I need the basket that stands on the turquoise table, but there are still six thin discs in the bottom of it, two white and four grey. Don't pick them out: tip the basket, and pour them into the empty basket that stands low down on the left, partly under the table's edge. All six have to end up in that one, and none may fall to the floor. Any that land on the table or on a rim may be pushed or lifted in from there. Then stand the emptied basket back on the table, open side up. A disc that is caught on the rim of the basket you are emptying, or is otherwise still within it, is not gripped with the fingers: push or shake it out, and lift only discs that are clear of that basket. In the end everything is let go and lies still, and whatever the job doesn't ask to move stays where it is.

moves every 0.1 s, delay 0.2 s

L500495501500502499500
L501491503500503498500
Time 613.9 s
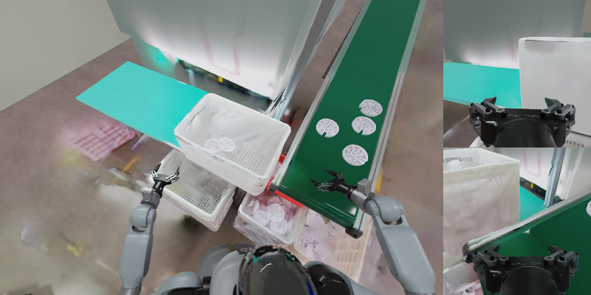C559 R622719344461558572588500548101e655681200 L430719357517527595598501482101e411725200

L500478507500507497500e473472509
L503469509500512495500e464459513
L502460511500515497500
L504458511500516497500
L506457510501517499500e467443524
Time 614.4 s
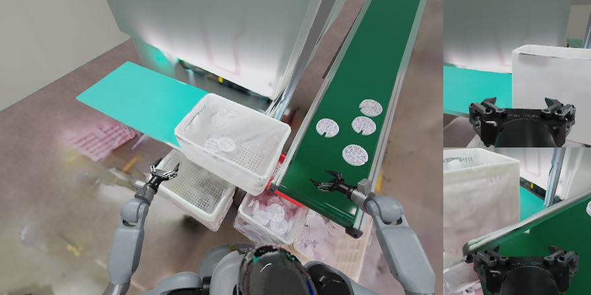C559 R622719344461558572588500548101e655681200 L433709360532526591595495468101e402714205

L509461509501517500500e469433523
L510464507501516504500
L513467505501516506500
L516471502502516507500
L517475501502515508500
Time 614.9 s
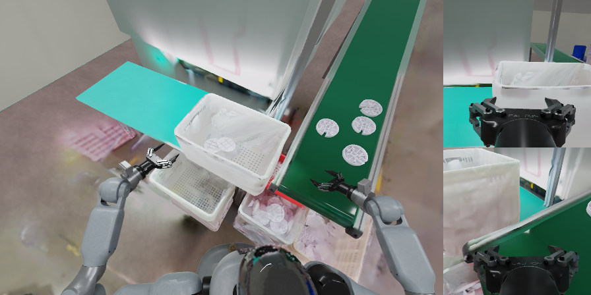C559 R622719344461558572588500548101e655681200 L441687363559524577579497439101e389691219

L520479500503514510500e502498536
L521478499504513511500e502492534
L523483497503513512500
L524486496503513512500
L525488495504512513500
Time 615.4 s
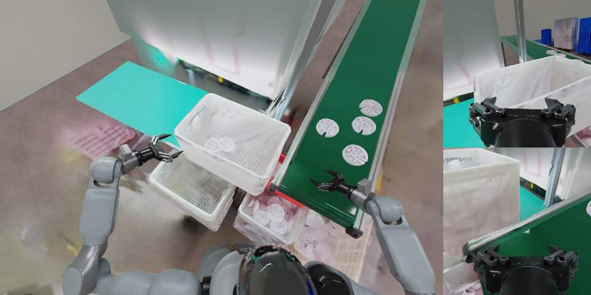C559 R622719344461558572588500548101e655681200 L451674363573533560559514421101e389688236

L525490494504511514500e503483524
L526492493504511514500e503480522
L525494493504511515500
L526497492503510515500
L527496492503510515500
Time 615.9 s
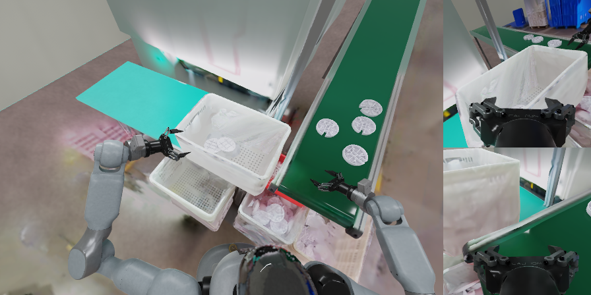C559 R622719344461558572588500548101e655681200 L464669359574548547535532412101e391681250

L528499491503510515500e505474518
L528500490503510516500e505470516
L526503490502510517500
L528504490502510516500
L529505490502509516500e511470519
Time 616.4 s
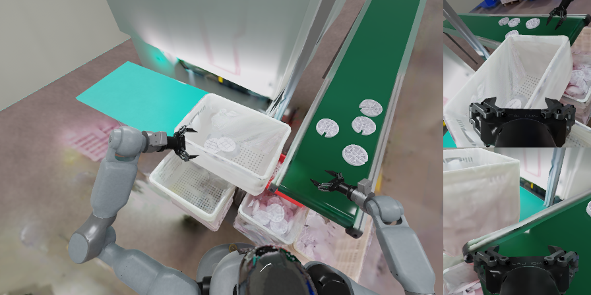C559 R622719344461558572588500548101e655681200 L477668355565566538509543410101e394670261

L528505489501509517500e513464517
L528507489500509517500
L528509490499509517500
L528509490498508517500
L527508491498507518500
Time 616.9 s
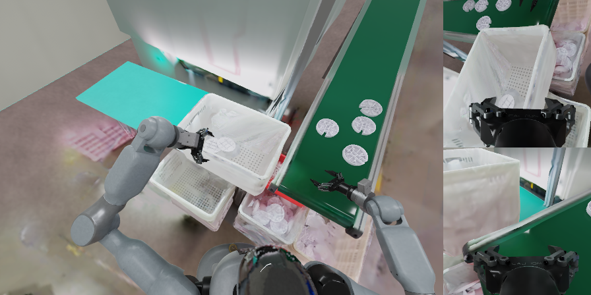C559 R622719344461558572588500548101e655681200 L491670350548582530481543412101e402655272

L526512492496507518500
L525512492496506517500
L513508497497503510500
L511506498496502508500e525469502
L511507499496502509500e530466501
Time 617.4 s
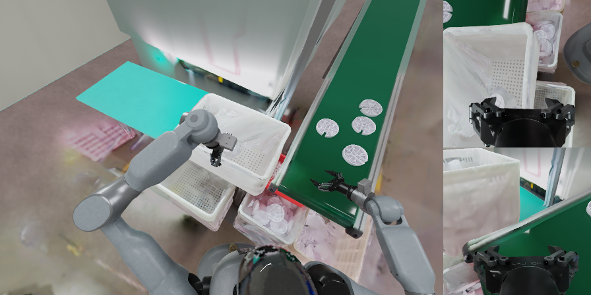C559 R622719344461558572588500548101e655681200 L505675346526594521459530414101e417631279

L514506498497503510500
L509505499497501507500
L508504499497501505500
L506502500497501505500e521480497
L505503500497500505500e522481497
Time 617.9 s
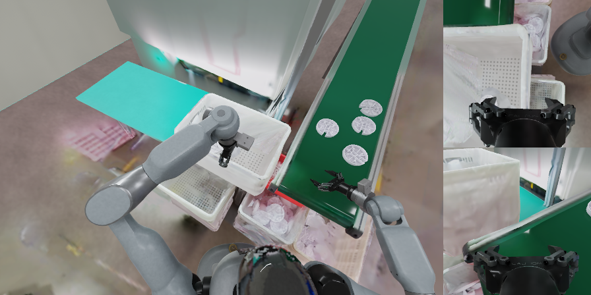C559 R622719344461558572588500548101e655681200 L511678344513598514453519414101e430618281

L505503502498500504500
L504503501
L504502500498500503500e516486495
L504502499498500503500e521482493
L502500502
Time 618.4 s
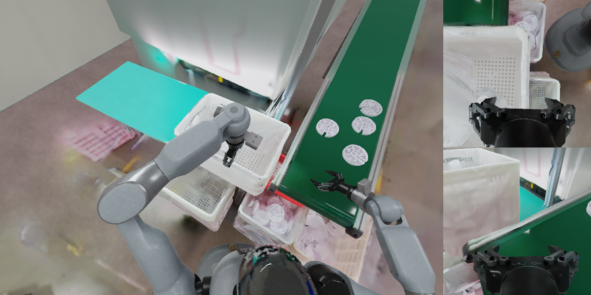C559 R622719344461558572588500548101e655681200 L514680344507599509451512414101e438612281

L499500502
hold
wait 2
R499495503 L501508501499500499495
R498491506501499501500 L501516501498500498495
R496480514504498501500 L499528500497500497486e496504502
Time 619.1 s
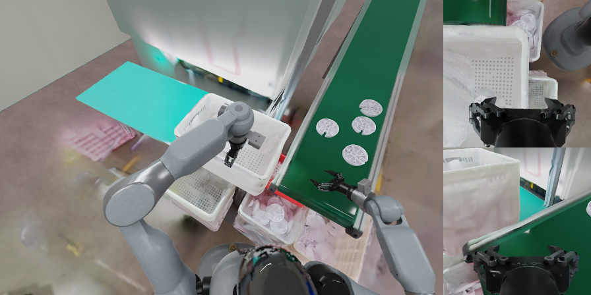C559 R621718344461558571588500548101e655681200 L514680344505600509451510414101e443608279

R495472519505498501500e508484514 L499534501497501496488e494505502
R496477515504498501500e507481511 L497525500498501498492
R496481514502498500500 L498521500498500497482
R494478517502498501500 L500522501498500496484
R490471521504497502500 L498527501497501497488e495508505
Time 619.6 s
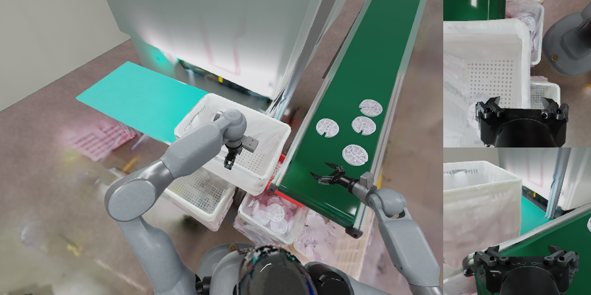C559 R619709350458554573586499551101e658677206 L515692345510599505450510414085e441611281

R490472521504497502500e507488522 L498523500498501498481e499504503
R488473522503496501500e507486524 L498518501499500498484
R488475522502496501500 L499516500498500498489
R486476522502497501500 L499512500498500498480
R485476522502497501500 L500507500499500499482
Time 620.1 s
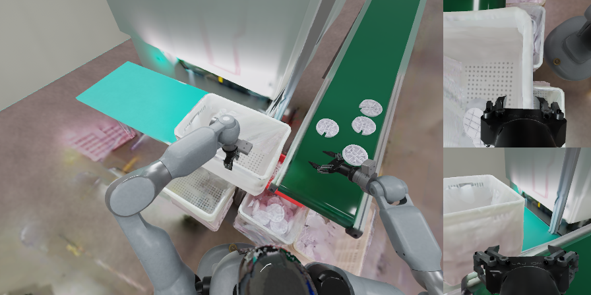C559 R613696360452548573583499556101e661672217 L514703346516599502450510414058e439614283

R483476522501496501500 L499505501500500499487e502497498
R482478522501496501500 L500504500500500500460e504495498
R480479523501496501500 L499502499500500501460
R480481522500496501500 L500500499500500500471
R479482523499496501500 L499500498499500500483
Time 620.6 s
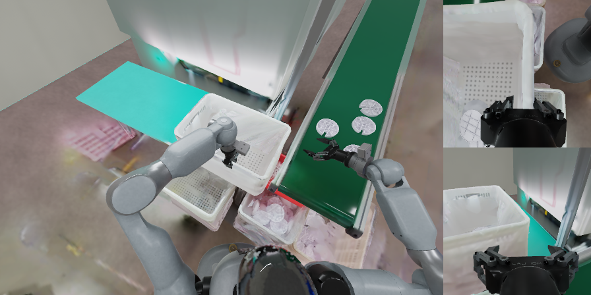C559 R603685371446546570579499562101e662669232 L514706347517598501451510414024e438615284

R477483523499495501500 L499500498499500500483
R477484522499495501500 L499500498499500500483e503495497
R477486522499496501500 L498498498e505494497
R475487522499496501500 L497496498498500501490
R474488521498496500500 L498494498
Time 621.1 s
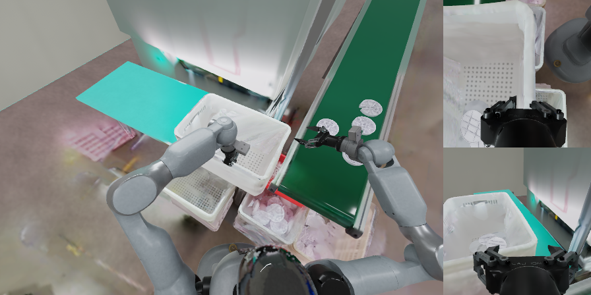C559 R591677382439547564573501568101e660664249 L514706347518598501450510414018e439614283

R474490521498497500500 L496493498498501501490
R472490521498497500500 L495492497
R473493520497497500500 L495492497498502501490
R472494520497496500500 L493492496498502501490e504493495
R472495521497497499500e482478529 L491491496498502501490e503491493
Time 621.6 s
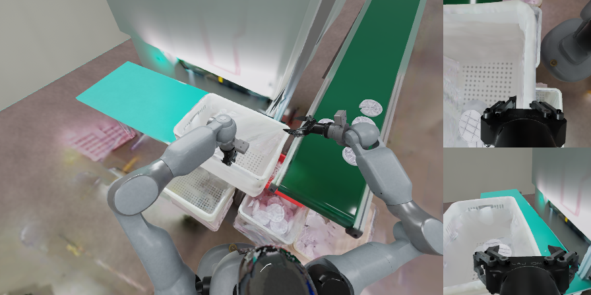C559 R576673392435549558568504573101e655659266 L512705346516599498449507414019e440613283

R472496520497497499500e481475527 L491491495498502501490
R474498520497498499500 L489494495499503501490
R473500520497498499500 L487496494500503500490
R472502519497498499500 L486497493500503500490
R471504519496499498500e474476524 L486496493500504500490e495493490
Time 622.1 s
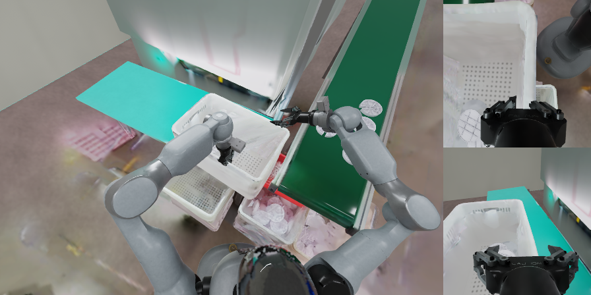C559 R561671401432552551564507577101e645650281 L507703344514599495445504416019e440611281

R472505519496499498500e471473523 L486496494500504501490e498491489
R473503520497499497500 L487497494500503500490
R473503519497500498500 L487497494500503500490
R472506519497500498500 L486497494500503500490
R472508518497500498500e466482519 L487497494500503500490e498492490
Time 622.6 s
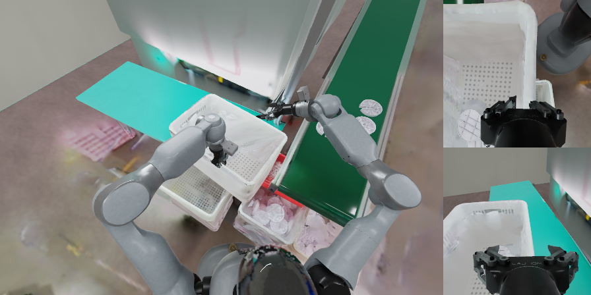C559 R545672410432557546561510578101e631641293 L500703342514599494441504420019e436609277

R472508518497501498500e464480517 L486498494500503500490e498491488
R474508519498502496500 L486499494501503500490
R473507518498501497500 L486500495501503500490
R473510518498502498500 L488500495501503500490
R475510518498503498500e462491513 L490500496501503500490
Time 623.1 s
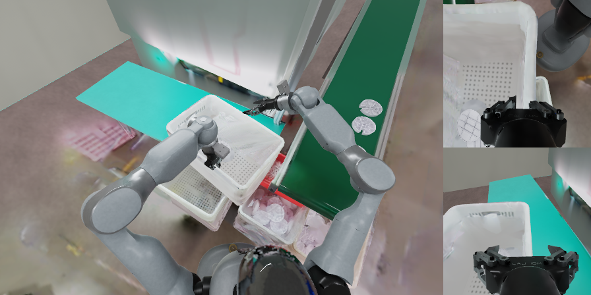C559 R529675418434562543562512578101e615635303 L493703339514599494437505423019e433608272

R477509515498502498500e462489510 L491499497e501493491
R486506512499502496500 L493499497e504491492
R491504511500502498500 L495499498501501500490
R491505509500502498500 L495499498
R490506507e481495503 L495499498500502500490
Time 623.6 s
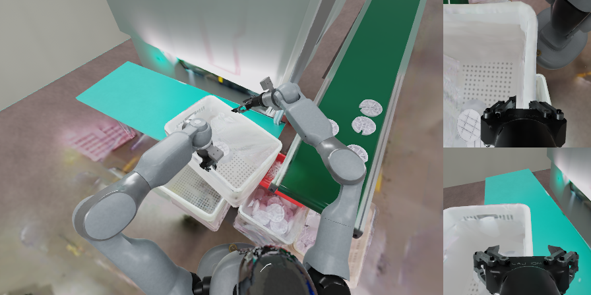C559 R517680425438566543564512576101e598633309 L489704338515599495434506425019e431606269

R491503505499502499500e481493501 L497499499e505493495
R497503506 L497499499e507492494
R497501505 L498499499
R496503504 L497500499501501500490
R495504504500501499500e487496501 L497501499
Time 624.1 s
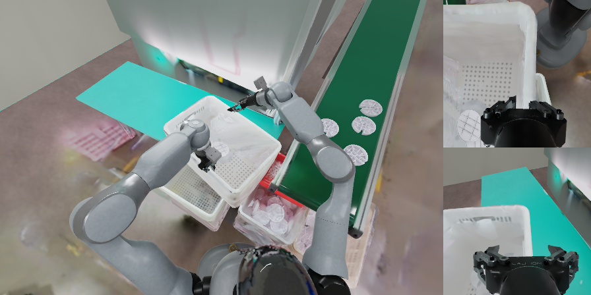C559 R512681428440567543566511574101e591632311 L488704337515599495433506426019e432605268

R495503504e485495500 L497501499501501499490
R499501503 L498500500e503495495
R501499502 Le505494496
R501499501 L500498501
R501499501 L500498501
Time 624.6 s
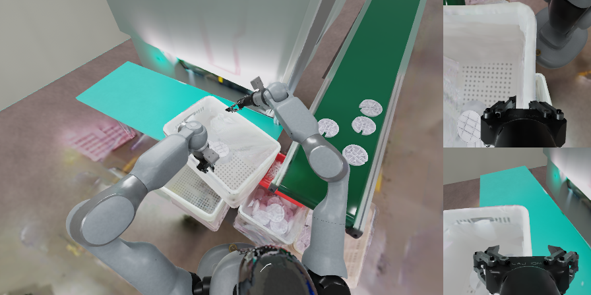C559 R510683429441568544567511573101e586631311 L487705336516599495432508427019e431604266

L500498501
L500498501
L500498501
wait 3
R499509501500501499490 L500500500
R498518502500501499490
R494531501499500500477
R491538502499500500482
R491533502499500499488
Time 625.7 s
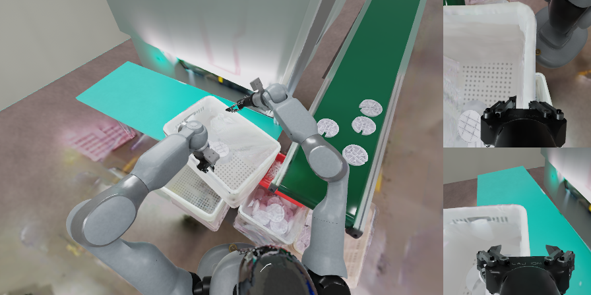C559 R510686430442568545568509573091e586632312 L487705337516599495432508427019e432603266

R489528501499500500480 Le507495498
R490525503500501500482 Le508494498
R493521502500501500467e491507503
R493514500500500500476e491503502
R498508500500499499460
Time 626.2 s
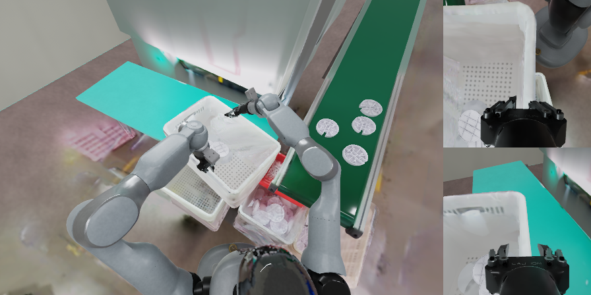C559 R507701432443568546569510571058e584638315 L487705337516599496432508427019e434602266

R499504500499499499460
R499503499499500499468
R498503498500500500483
R498503498500500500483
R498503498499499500483
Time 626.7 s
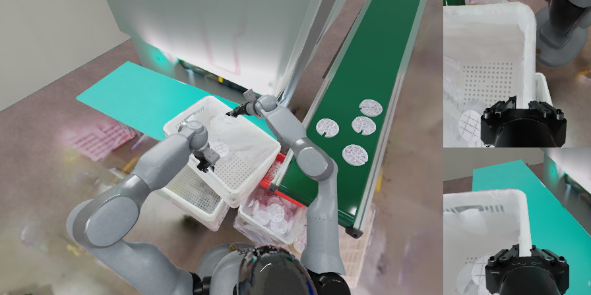C559 R506703433443568546569509571018e582639315 L487705337516599496432508427019e434602265

R499503498
R499502498
R499500499 L498500500
R499498500500501500490 L498499501
R499492501502502499490 L495496503501502499490
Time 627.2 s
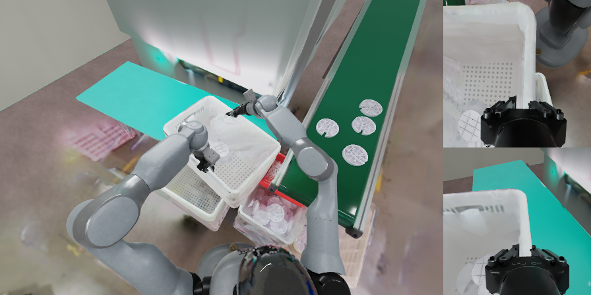C559 R506703433443568546569509572018e582639315 L487705337516599496432508427019e434602265

R500486502503502499490 L493493505502502499490
R500476504504502499490 L491490509504502499490e498496492
R500466507505503500490 L491486513506503498490e498495490
R500453511508504500490 L489483518508503498490
R498445512509504500490 L488482520508503497490
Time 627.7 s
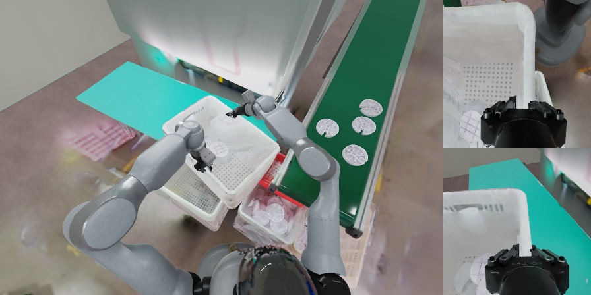C559 R506702432447570548572506569018e583636314 L484704337517599496429509430018e433602264

R498455509507502500490 L492486515506501498490
R497459508507502500490 L494489514506500498490
R496461508507502500490 L493490514506501498490
R495458507507501501490 L493489514506501497490
R495462506506501501490 L495490512505501498490
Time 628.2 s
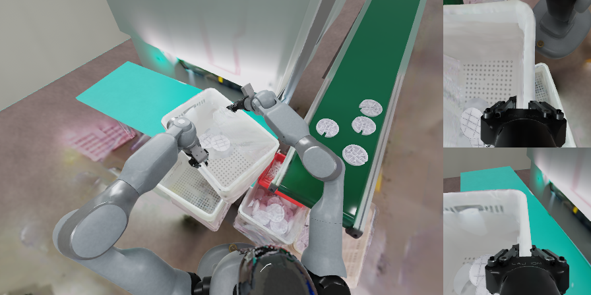C559 R507690435452567557575498566018e582630311 L479699342519598503426517435018e429602260

R496466506506501501490 L497492511505500498490e488506496
R495468505505501501490 L497493510505500498490e487507497
R495469505505500501490 L498493509504500498490
R496471505505500501490 L499493509504500498490
R497470505505501502490 L500493510504500498490
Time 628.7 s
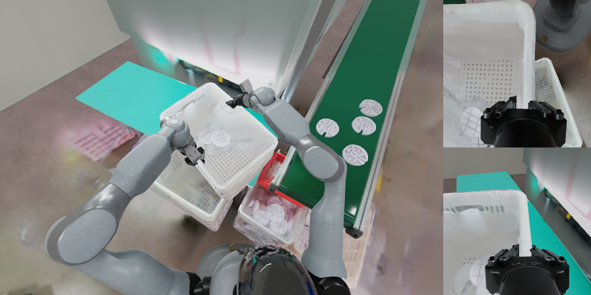C559 R506683436455565561576494564018e581627310 L476698344522597508425522438018e425604258

R497472505505501502490 L500493509503499499490
R496472504505500502490e496489495 L500493508503499499490
R495470504505500502490e495489494 L499493509504500499490e490507499
R496471504504500501490 L500493509504500499490e490508499
R497476504504499502490 L502494507502499498490
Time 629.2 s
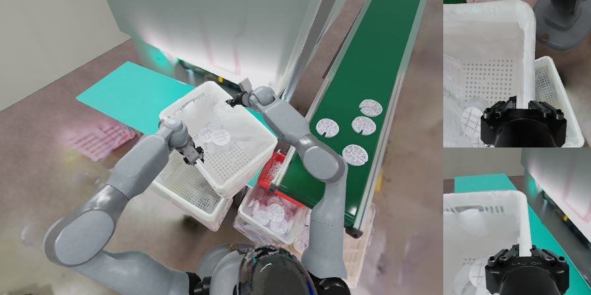C559 R506680437456564563577491563018e581626309 L475697345523597510425524439018e423605258

R497479503503499502490 L502495506
R496479503503500502490 L502495506
R496479503503500502490 L501495506
R496479503503500502490 L501495506
R497481503503499502490 L501496505
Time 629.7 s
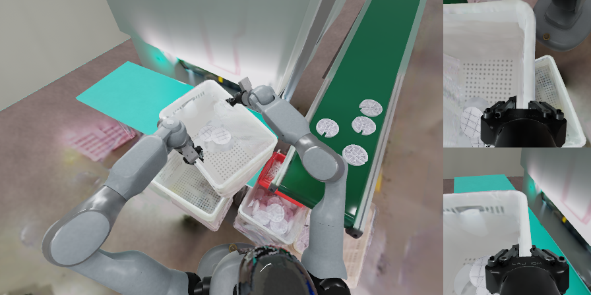C559 R506679437456564564577490563018e580624309 L475697346523597511425525439018e421607258

R497482502503499502490 L501496505
R497486501 L501497504
R496489501 L500498503
R496490500 L500499502
R496490500 L500499502
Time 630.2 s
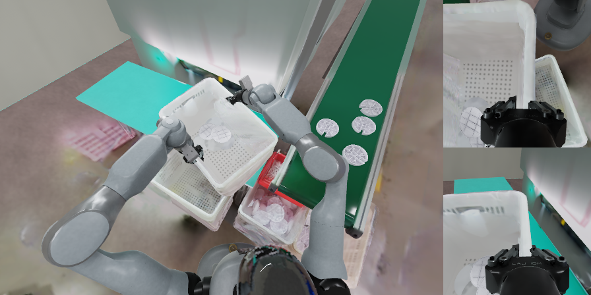C559 R506676438456562565577490563018e580624308 L475696347524596512425526439019e421607258

R497491500
R497492500
R497492500
R497492500
R497492500
R497492500
R497492500
R497492500
R497492500
R497492500
R496487501502500501490 L499498503502500500490
R495482501503501500490 L497498505503500499490
R491469502506501499490 L493496510506501498490
R488461502509501497490 L490496513508502496490
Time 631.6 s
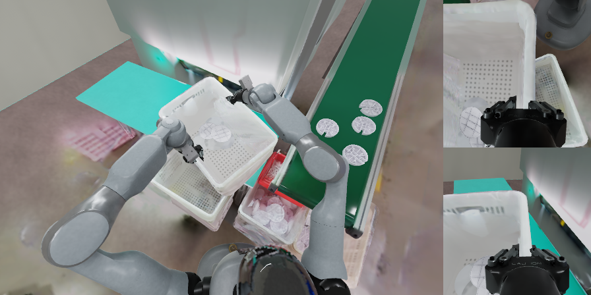C559 R506674438456562566577489562018e580623308 L475696348524596513425527439019e420607257

R490471501506500498490 L494497509506501497490e483513494
R488472500507500498490 L495499509506500497490e482515494
R487469500509500497490 L495501511508501496490
R484463499510500497490 L494500512509501495490
R482461498510499496490 L494500514510501495490
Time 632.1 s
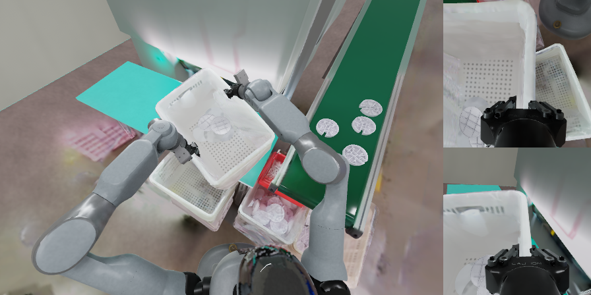C559 R502662439461556573578478559018e576619305 L470695353529593524426537444019e413613254

R479463497511499496490 L494502514510500495490
R480466497511499496490e493493495 L495502513510500495490e480522491
R478467494511498496490e495494495 L496504513510499494490e480525491
R476467492511498496490 L497505514511499494490
R478469493510498496490 L498504513510499495490
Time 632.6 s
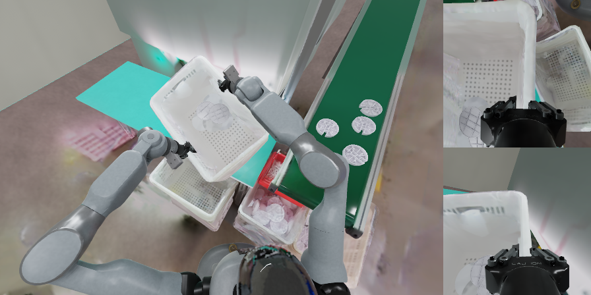C559 R495646439464545582576462554018e572614302 L466696360536585540429552453019e404621249

R475469491511497496490 L498504514510498495490
R473470488512497496490 L497507515511498494490
R475475488511497496490e498497497 L498507512509498495490
R474478486511496496490e501499499 L498507512510498495490
R471478484512496497490 L497508515512497495490
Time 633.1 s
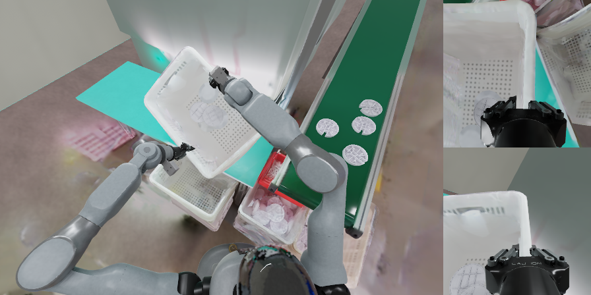C559 R485633436465532588570447547018e568611299 L463700367541573555435566462019e396631245

R474482486509496497490 L498507511509497495490
R473481483510496496490 L498506512509497496490e492520496
R471479481513496496490e501500500 L497506516512497496490e492522497
R474482482511496497490e504503503 L497504513510497496490
R474486480510495498490 L497505511510497496490
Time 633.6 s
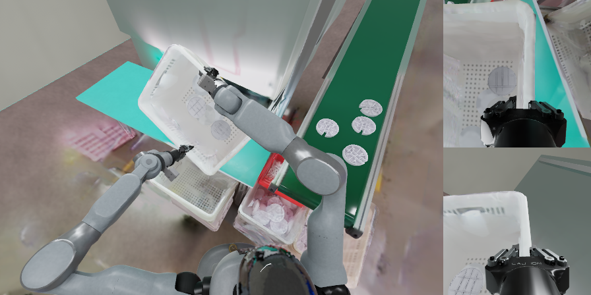C559 R474625430462519591564434540018e567609298 L461705374542559569441576471019e392640242

R473488478512495497490 L497507513512496496490
R475489480511496497490 L497506511510497496490
R476489478511496497490e504507506 L496504512510497496490
R474490475513495497490e506509509 L494505514512496496490
R477493478510495499490 L493504512510495497490
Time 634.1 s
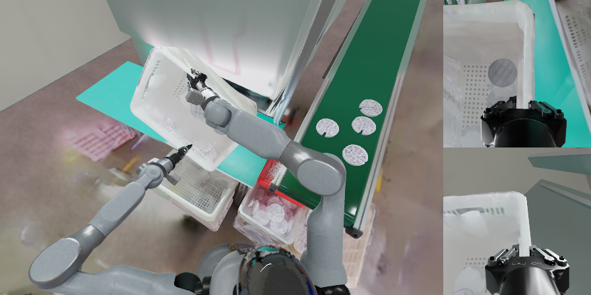C559 R462621421457505590557424532018e566610298 L458710380541543580448583482018e390647243

R478496477510495499490 L491506511509495497490
R476495473512495498490 L491505513511495497490
R478496474511495498490e503511509 L491504512510496498490
R480498473511495498490e506515513 L490504512510495498490
R479500471511495500490 L488505512512495498490
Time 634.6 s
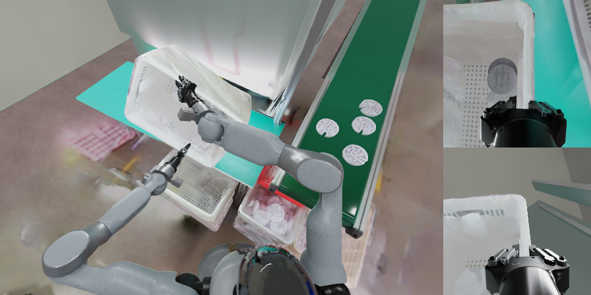C559 R450620409449492586551417523018e567612300 L454715385536526589453588493018e390652247

R479501471511495500490 L488505511511495498490
R479501470511494500490 L487504510510495498490
R480502468512494499490e502516511 L487504510510494498490
R481504468512495499490e502521514 L486505509510494498490
R483507469510495501490 L485505508510495499490e502521510
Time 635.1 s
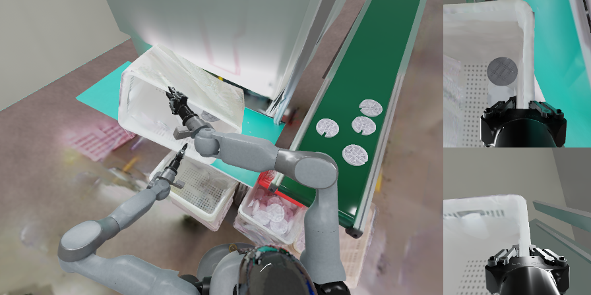C559 R440623396442480579547413513018e566617304 L448720389529509595455589505018e392658254

R483507467510494501490 L484504507510495499490e502523508
R483506467510494501490 L484502507509494499490
R484507466510494501490e499521512 L484503506509494499490
R485509465510495501490e500525514 L484504504509495499490
R488508467509495502490 L485502503509495500490
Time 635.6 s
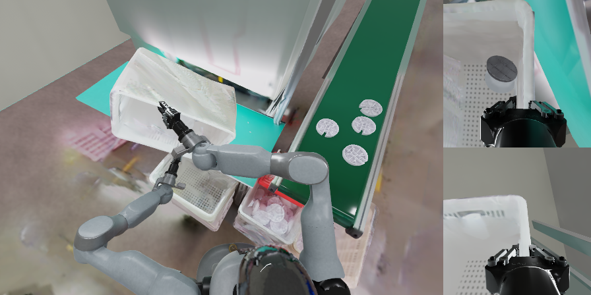C559 R432629383435469569546411503018e565624308 L441726391520494598455588515018e393668259

R490506466509495502490 L486498504509495500490
R491505463511495501490 L487496504510496499490
R492504463510496501490 L489494503510497499490
R495502466509497502490e500521508 L490492503509497500490
R497500470508497503490e500518507 L491490504508497500490e502515500
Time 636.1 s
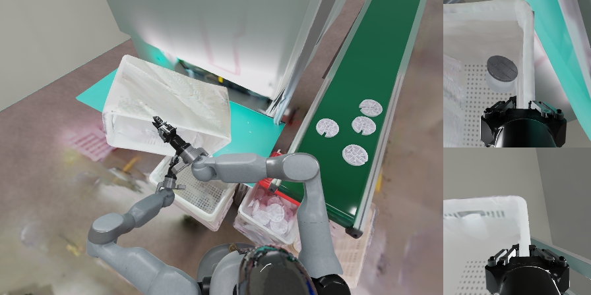C559 R427635368430460559545411493018e565634313 L435730391514480597454585525018e396678263

R498499472508497503490 L492489504507497499490e502514499
R498499473507498502490 L495489503507498499490
R498499473507498502490 L495488504507498499490
R499499474507497502490 L495488504507498499490
R499500474507497502490 L494488503506498499490
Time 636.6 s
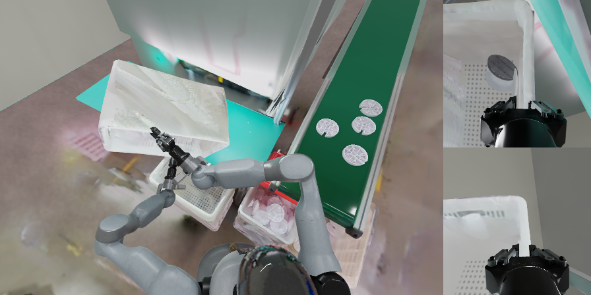C559 R426638358429453552546413484018e565641315 L432729391511469595452582532018e397685264

R499501473507498502490 L495489503506498499490
R500502474506498502490 L495489503507498499490
R500502474506497502490 L495489503507498500490
R500501474507497502490 L494488503507498500490
R500503473507497502490 L494489502506498499490
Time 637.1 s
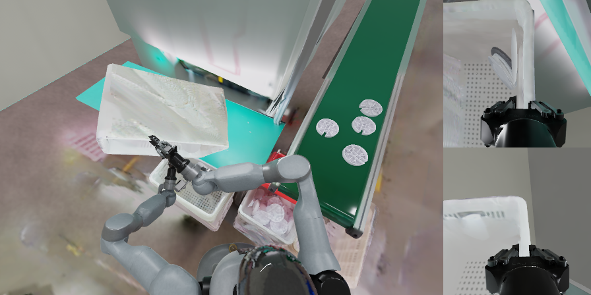C559 R425640350428448547547415478018e565646317 L430728391509461592451578538018e400690265

R501504474507498502490 L496491502506499499490e503514497
R501504474507498502490 L496490502506499499490e503515496
R502504475506497502490 L494489502507498499490
R502504475506497502490 L494488502507498500490
R502505475507498502490e500518503 L494490502506498500490
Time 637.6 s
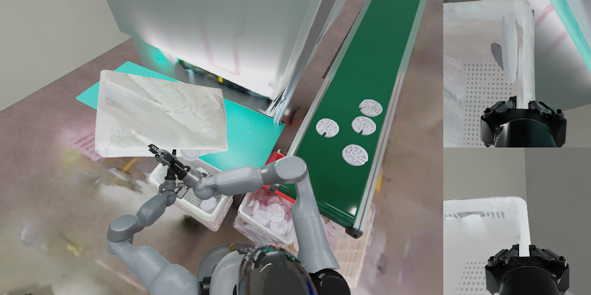C559 R425643342428444540548417471018e565652318 L428727390508453588449574544018e402696265

R502507475507498502490e500521503 L494490502506498499490
R502507476506498502490 L495491501506498499490e505516496
R503507477505498502490 L495491501506499499490e506518495
R503507476506497502490 L494490501507498499490
R502508475506497502490 L494490502506498500490
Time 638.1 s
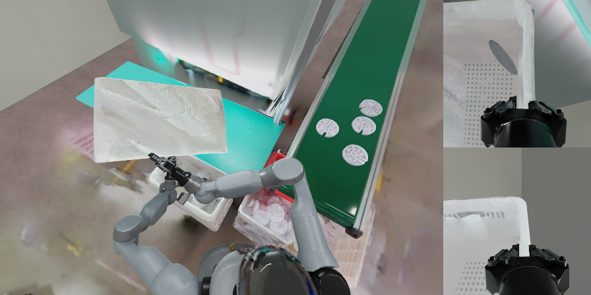C559 R426646334428440533550421465018e565658319 L427726390507446584447569550018e404702265

R502508477506498502490e500520501 L494490502505498500490
R502505482504498502490 L495491501504499499490e504512496
R502503486503498502490 L496492501504499499490e505514494
R503503487503498502490 L496491501504499499490
R503503484504498502490e502515500 L497490502504499499490
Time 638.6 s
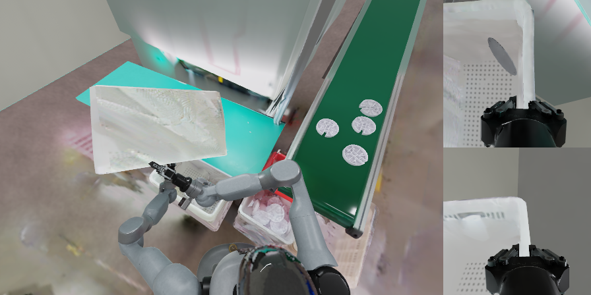C559 R426650328427437527552424460018e565664319 L425725390506440580446565553018e407708264

R502504484504498502490e502518500 L497491501504500499490
R503502488 L498492501503500499490e504511495
R503501490 L498493501e504512493
R503501488502499502490 L497491501503499498490
R503500488503499502490e502511500 L497490501503499498490
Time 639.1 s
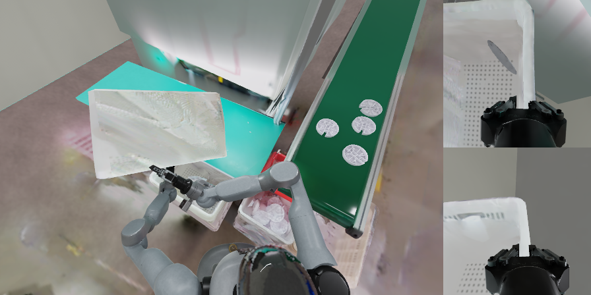C559 R426652325428435524553426459018e565669319 L425725389507437578445562555018e409713263

R502500489e502510500 L497491502
R502499493 L498492501
R502498494 L499493501
R502498493 L499493501
R502499493 L499494501
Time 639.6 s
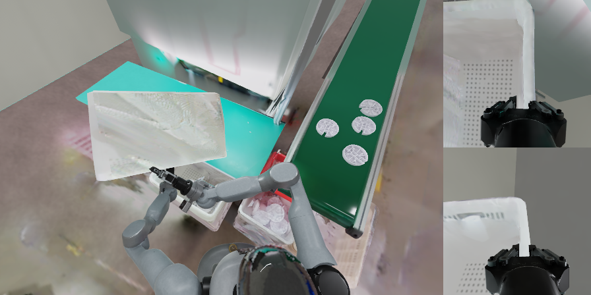C559 R426653324428434522553427457018e566671319 L424724389506436577445562556018e410715262

R502499494 L499495501
R501500495 L499497501
R501500495 L499498501
R501500495 L499498501
R501500496 L499498501
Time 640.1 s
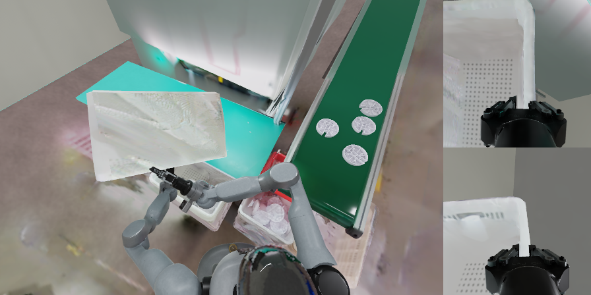C559 R427652323428434522554428457018e566671319 L424723389505435576445562556018e410714262

R501500496 L499498501
R501500496 L499498501
R501500496 L499498501
R501500496 L499498501
R501500496 L499498501
R501500496
R501500496
R500498499499500500490 L500499501499500499490
R500496502498500500490 L500500501498500499490
R499491511495501499490 L502501502495501499490
R498487517493501499490 L503503503492502499490
R498483524491501499490e508502501 L506503502491502499490e486493484
R498482527490502499490e508503501 L507503502490502499490e486493483
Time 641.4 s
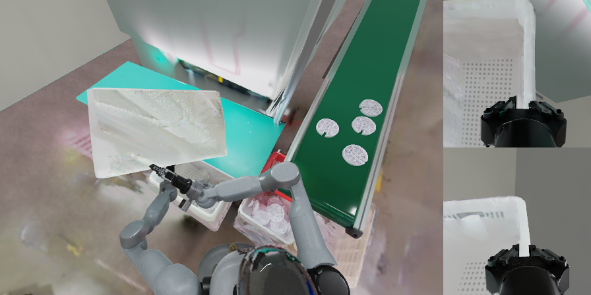C559 R427650327428435526553425460018e566670320 L425723390505439579446565554018e408712261

R499485521492502500490 L506503500492502498490
R499485522492501500490 L506502500492502498490
R499484527491501499490 L507503502490503499490
R500485524493502499490 L508502501492503499490
R501487523493502500490 L507501500492502499490e491492489
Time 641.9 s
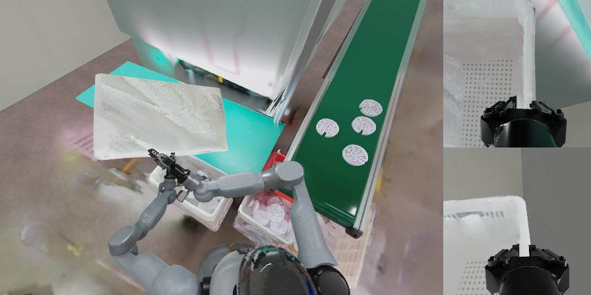C559 R425643340428443539550418472018e569670320 L427725391507453588449574544018e402707255

R501487528490502500490 L508504500490502499490e490491487
R501488524492501500490 L506502499493502499490
R501487523493501500490 L506500500493502499490
R502487528491502500490 L507500501491502500490
R502489524493502500490 L508501500493502500490
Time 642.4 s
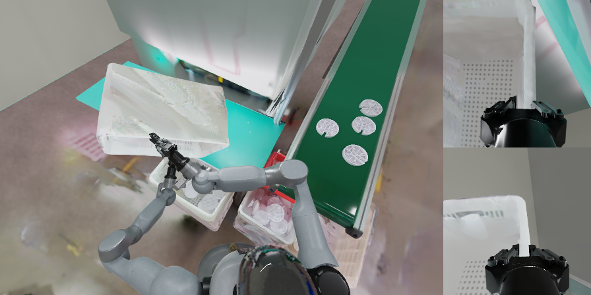C559 R426638354429451550548414483018e570667320 L431728392510467594453581534018e397702251

R503489522494502500490 L508499499493503500490
R504487527492502500490 L509498499491503500490e492490488
R504486522493502501490 L508496499493503500490e495494489
R505483520494503501490 L510491499494503500490
R507480523493504500490e499479498 L511488498493504501490
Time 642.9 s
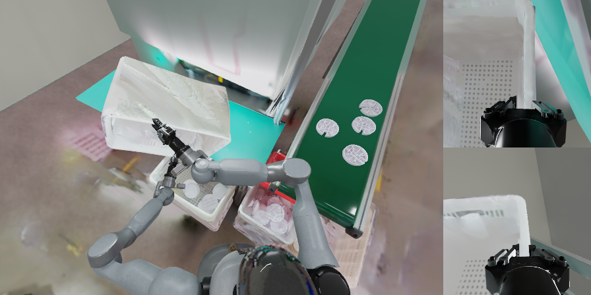C559 R428635369431460561546412495018e570664320 L434729392514483597454586522018e393695247

R507480520494503501490e500477498 L511487499495504500490
R508480518495503501490 L512485498495505500490
R510481523493505500490 L514487497492505501490
R510480520495504501490 L512486497495504501490
R510479518495504502490 L512484497495505501490
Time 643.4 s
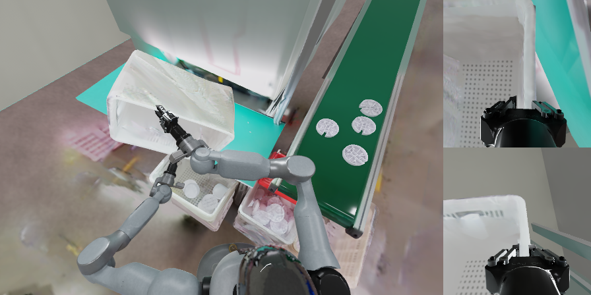C559 R432629381436469570546411503018e570657319 L440725392522496598456589513018e390689243

R513481522492505501490e500473495 L513485495492506501490
R512480519494504501490e501469494 L512484496495505501490
R512479517496504501490 L511482497495504501490
R515483522493505502490 L511485495492505502490
R514485519494504502490 L510487495494505501490
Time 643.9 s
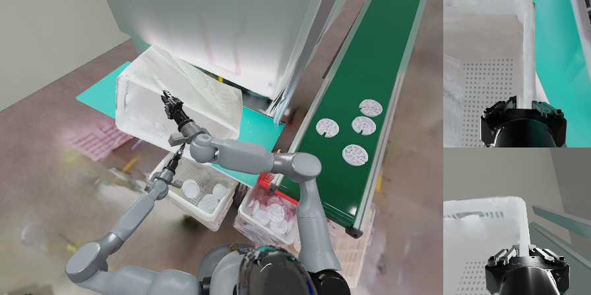C559 R438622393443479579548413511018e571647318 L446719390530509595456589506018e388683240

R514483516494504502490e501473492 L510484495495505501490
R518484520492505503490e501468490 L511483493492505502490
R515484516496504502490 L508484496495504502490
R516486516495504502490 L508485496495504502490
R520491521491505502490e500479492 L511487493492505502490
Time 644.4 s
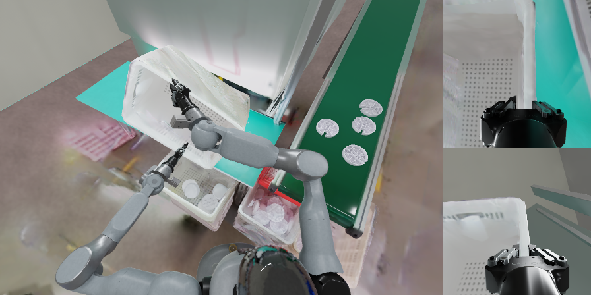C559 R447618405451490587552417519018e571639315 L451714386538525589453588496018e387678238

R517489516494504502490e500476490 L509487495495504502490
R517487514496504502490 L507484496495504502490
R520491517493504504490 L508486493491505503490
R517493515494503503490e500483492 L507488495495504502490
R517492513494503503490e500479490 L508487496495504502490e502502507
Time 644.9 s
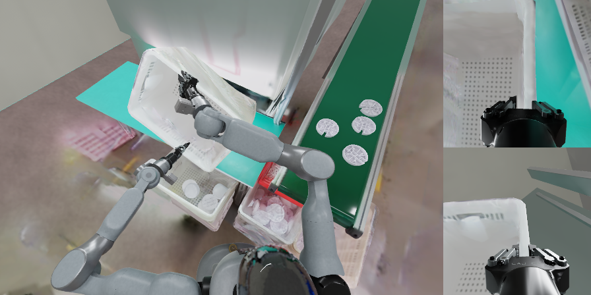C559 R457617414459501591557422526018e571632312 L454709382544539581449585487018e387675238

R521494516493504503490 L509487493492505503490
R518494513495504503490 L507488497495503502490
R519497513494504504490e500486493 L507490496494503502490
R522500515491504505490e500483491 L508490493491505503490
R518495512495503503490 L507489497495504502490
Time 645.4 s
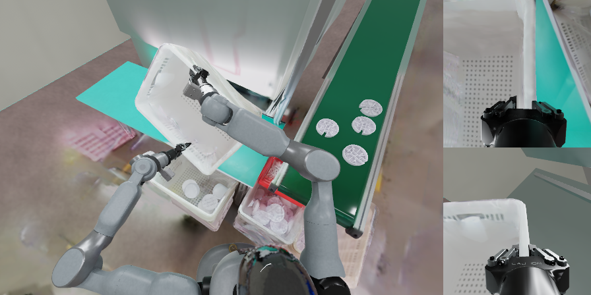C559 R467618423466512593563429532018e572627310 L457705378547551572443580480018e388674242

R519497511495503503490 L506489497495503503490
R523505513492504505490 L507491492491504504490
R521502511494504504490e501487492 L507492496494504503490
R520502510495503504490e502488492 L507492497494504502490
R522504511493503505490 L507491494492504504490
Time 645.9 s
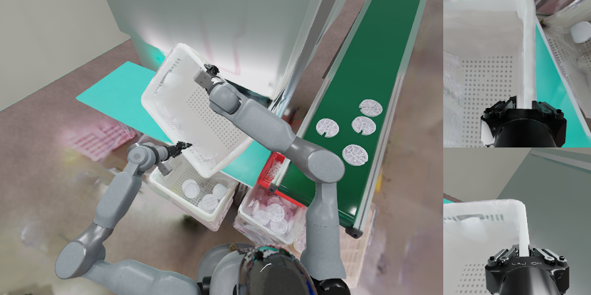C559 R479622429471524593570439537018e573623308 L460701374547564560436572473018e389671248

R519502510494502504490 L507492497494503503490
R520506509494503504490 L508494497494503503490
R522512509492503506490e502491494 L507495493491504504490
R519508508494503504490 L507495496493503503490
R518507508495502504490 L507495497494503503490
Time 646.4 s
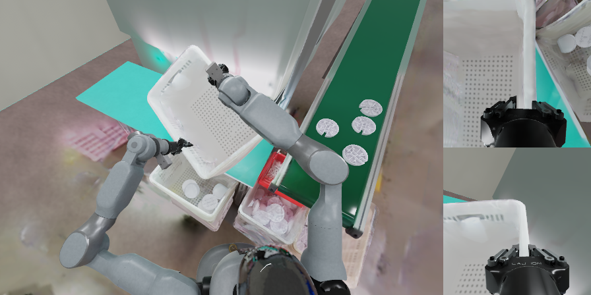C559 R489628434474534590576449541018e574620306 L461697370546575548430563468018e392668256

R519512507493502506490 L507496494491503505490
R518512507493502506490 L507498496493502504490
R518514506494502505490 L508499497493502503490
R518517505493502506490 L506498494491503505490e511476514
R516514505494502505490e502496497 L506499496493502504490e509474510
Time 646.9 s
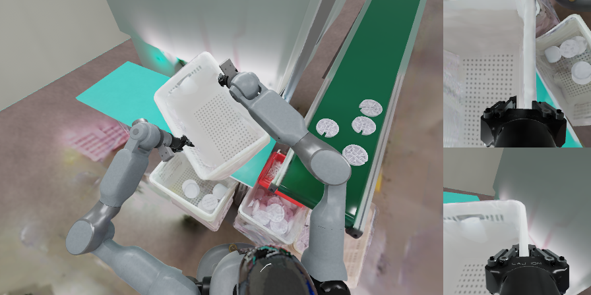C559 R499637438476544586582461543018e577619305 L463694367541584536424553463018e396662265

R514517505494501505490 L505501496493501504490
R514519505493501506490 L505502495491502505490
R514517505494501506490 L506501497493501504490
R513520504494501506490 L506503496493501504490e512472506
R512524504493500507490 L505504494492501505490e515461504
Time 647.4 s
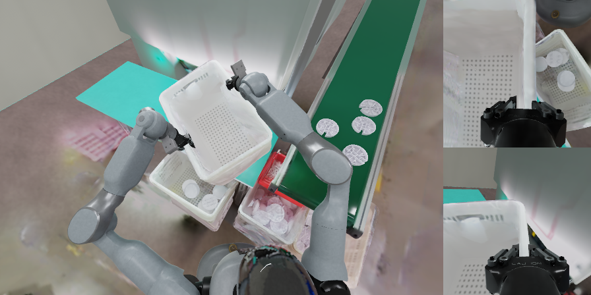C559 R508649440475553581586474544018e579620306 L465692364535591522418541459018e402652271

R511521504494500505490 L504505497494501505490
R510522503494501505490 L505507497494500505490
R509525503494500506490 L505506495492500505490e520467506
R508522503495500506490 L504506496493500504490e519470504
R507524503495500505490 L503508497494500504490
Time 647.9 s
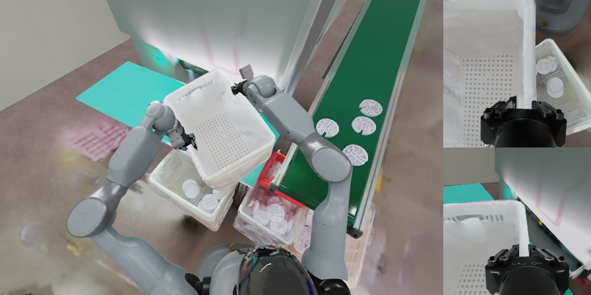C559 R513662441471560574588486546018e582623308 L467693361528596511415529456018e408638274

R506526502494499506490e501507503 L503509495493499505490
R505523502495499506490e499504502 L503508496494499504490e520478505
R504523502495500505490 L502509497495499504490
R503525503495499505490 L502510497494499505490
R502520503497499504490 L502509497495499504490e519485506
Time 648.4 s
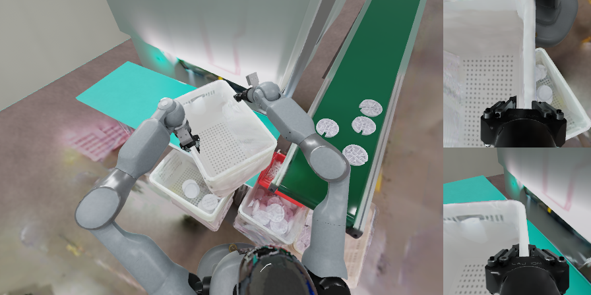C559 R517677441465566567588499547018e584628310 L470695358521598500414518453018e418626276

R503518502497500503490 L501511498497500503490
R500515502498500503490 L500512499497499502490
R501514502498500503490 L501512499497499502490
R501511502 L501513499e511493503
R500508503500500503490e497500500 L500512500e511491502
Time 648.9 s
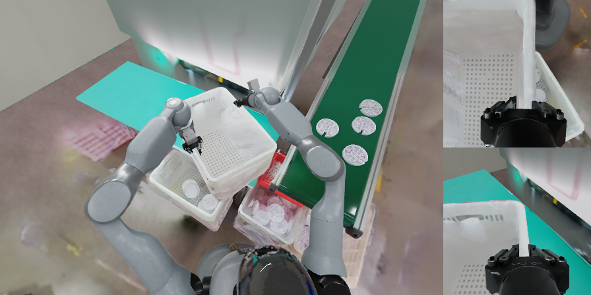C559 R518690441462569562588505548018e585633312 L471699356516599494414511451018e424621278

R499507503e496499500 L499512499498500501490
R500504502 L500510499
R501503502 L501509500
R501505502 L500510500
R501508502499500501490 L500512499e507496502
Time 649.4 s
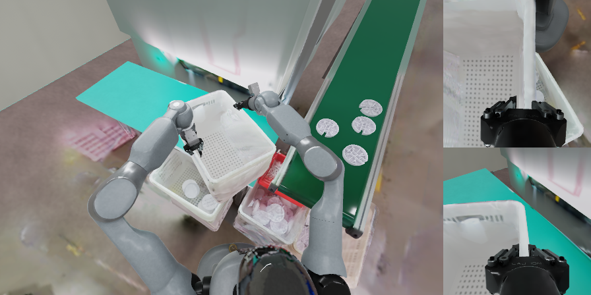C559 R517694441460569561587508548018e584634313 L471702356515599492414509450018e427619279

R501509501 L500511499e508495502
R502509501 L500509499
R502511500 L500509499
R502510500 L500509499
R501510500e496499500 L499508499
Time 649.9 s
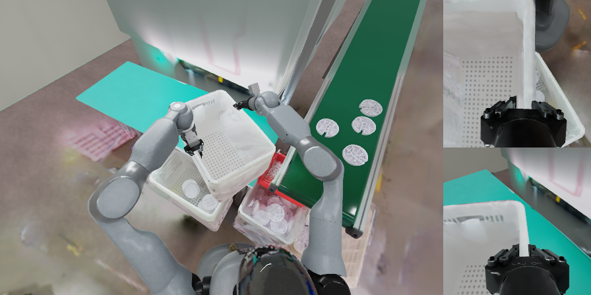C559 R517695442459568561587509548018e584634313 L471704356515599493414510450018e428618279

R501509500e496499500 L499507499
R502509500 L499507498
R502509499 L499507498
R502509499 L499507498
R501509499 L499507499
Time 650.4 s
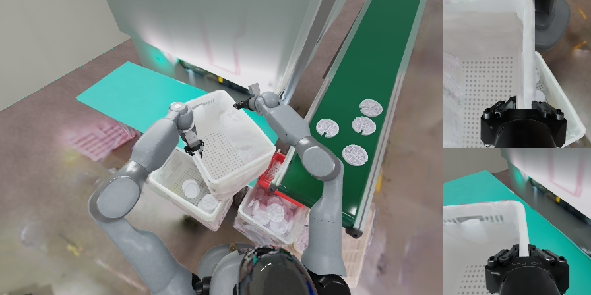C559 R517695442459568561587509548018e584634313 L471705356515599493414510450018e428618279

R501509499 L498505499
R501508499 L497503499
R500500500 L500500500
R500500500 L500500500
hold
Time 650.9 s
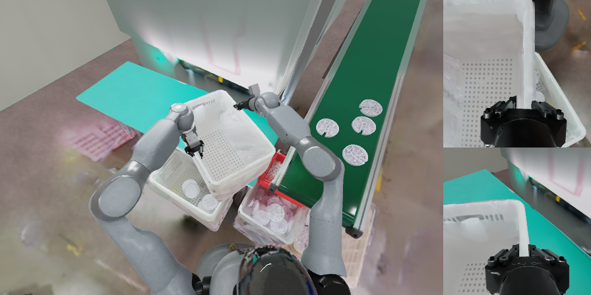C559 R518695442459568561587509548018e584634313 L472706356515598492414509450018e428618280

hold
hold
R500501500500500500539 L500500500500500500539
R500501500500500500539 L500500500500500500539
R500500500500500500533 L499500500500500500533
R502499500500500501513 L498501500500500500515
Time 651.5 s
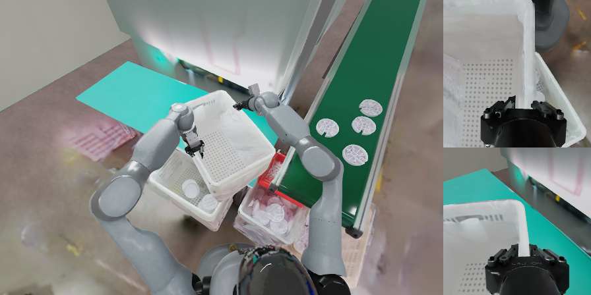C559 R517696442460568561587509548032e584634313 L472706356515598492414509451031e428618280

R502499500 L498501500
hold
hold
hold
hold
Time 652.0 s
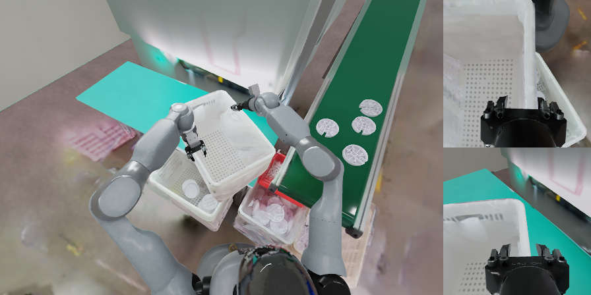C559 R517696441459568561587509548055e584634313 L472706356515598492414510451055e428618279

hold
R501495499500500500511 L499495500501500501511
R502491498500500500511 L498490501502500501511
R504481496500500500517 L497477504505499502517
R506474493500500500511 L495468505507499504511
R507465492501500500515 L494457506509499505516
R507461491500500500511 L493453507509499506511
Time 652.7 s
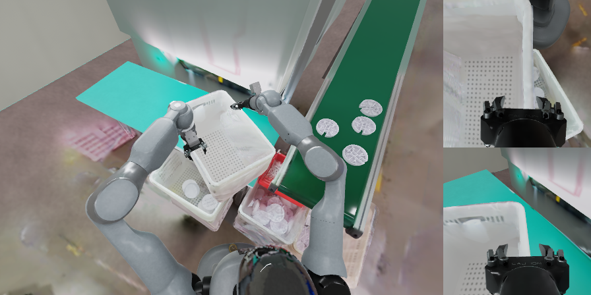C559 R519691440459568561587509548070e585631311 L470700357513599497414510450070e428615277

R506463491500500500516 L493455507509499505516
R505465492500500500511e491474486 L495460507508499504511
R506478495500500499516 L496473504505499503516
R506486498501501498511 L498483503504500502511e509488491
R505495500500501499507 L499493501502500501508e508491494
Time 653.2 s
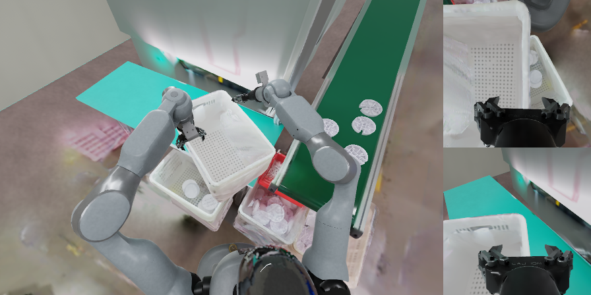C559 R521674436458568560587510549092e585621306 L467679360505599511414510451092e430607269

R502499499 L500497500
hold
hold
hold
hold
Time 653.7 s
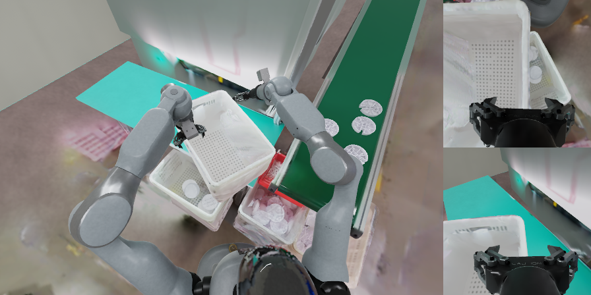C559 R523672436460568561587509548100e583618304 L466676361503599514414510451100e432604267

hold
hold
hold
hold
hold
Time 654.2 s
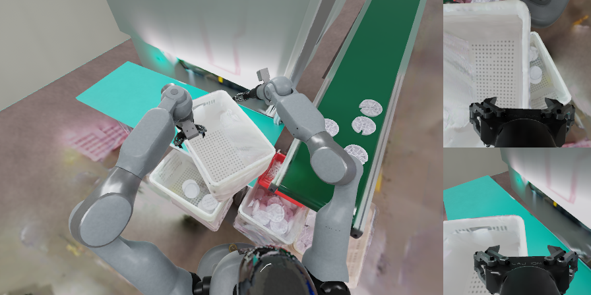C559 R523672436460568561587509548100e583618304 L466676361503599514414510451100e432604267

hold
hold
hold
hold
hold
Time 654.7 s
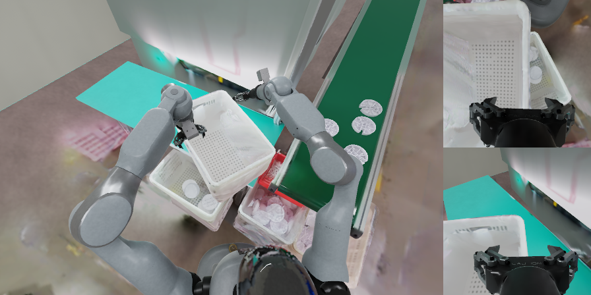C559 R522672436460568561587509548100e583618304 L466676361503599514414510451100e432604267

hold
hold
hold
hold
hold
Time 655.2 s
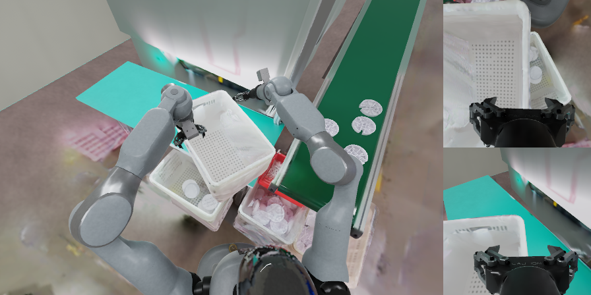C559 R522672436460568561587509548100e583618304 L466676361503599514414510451100e432604267

done
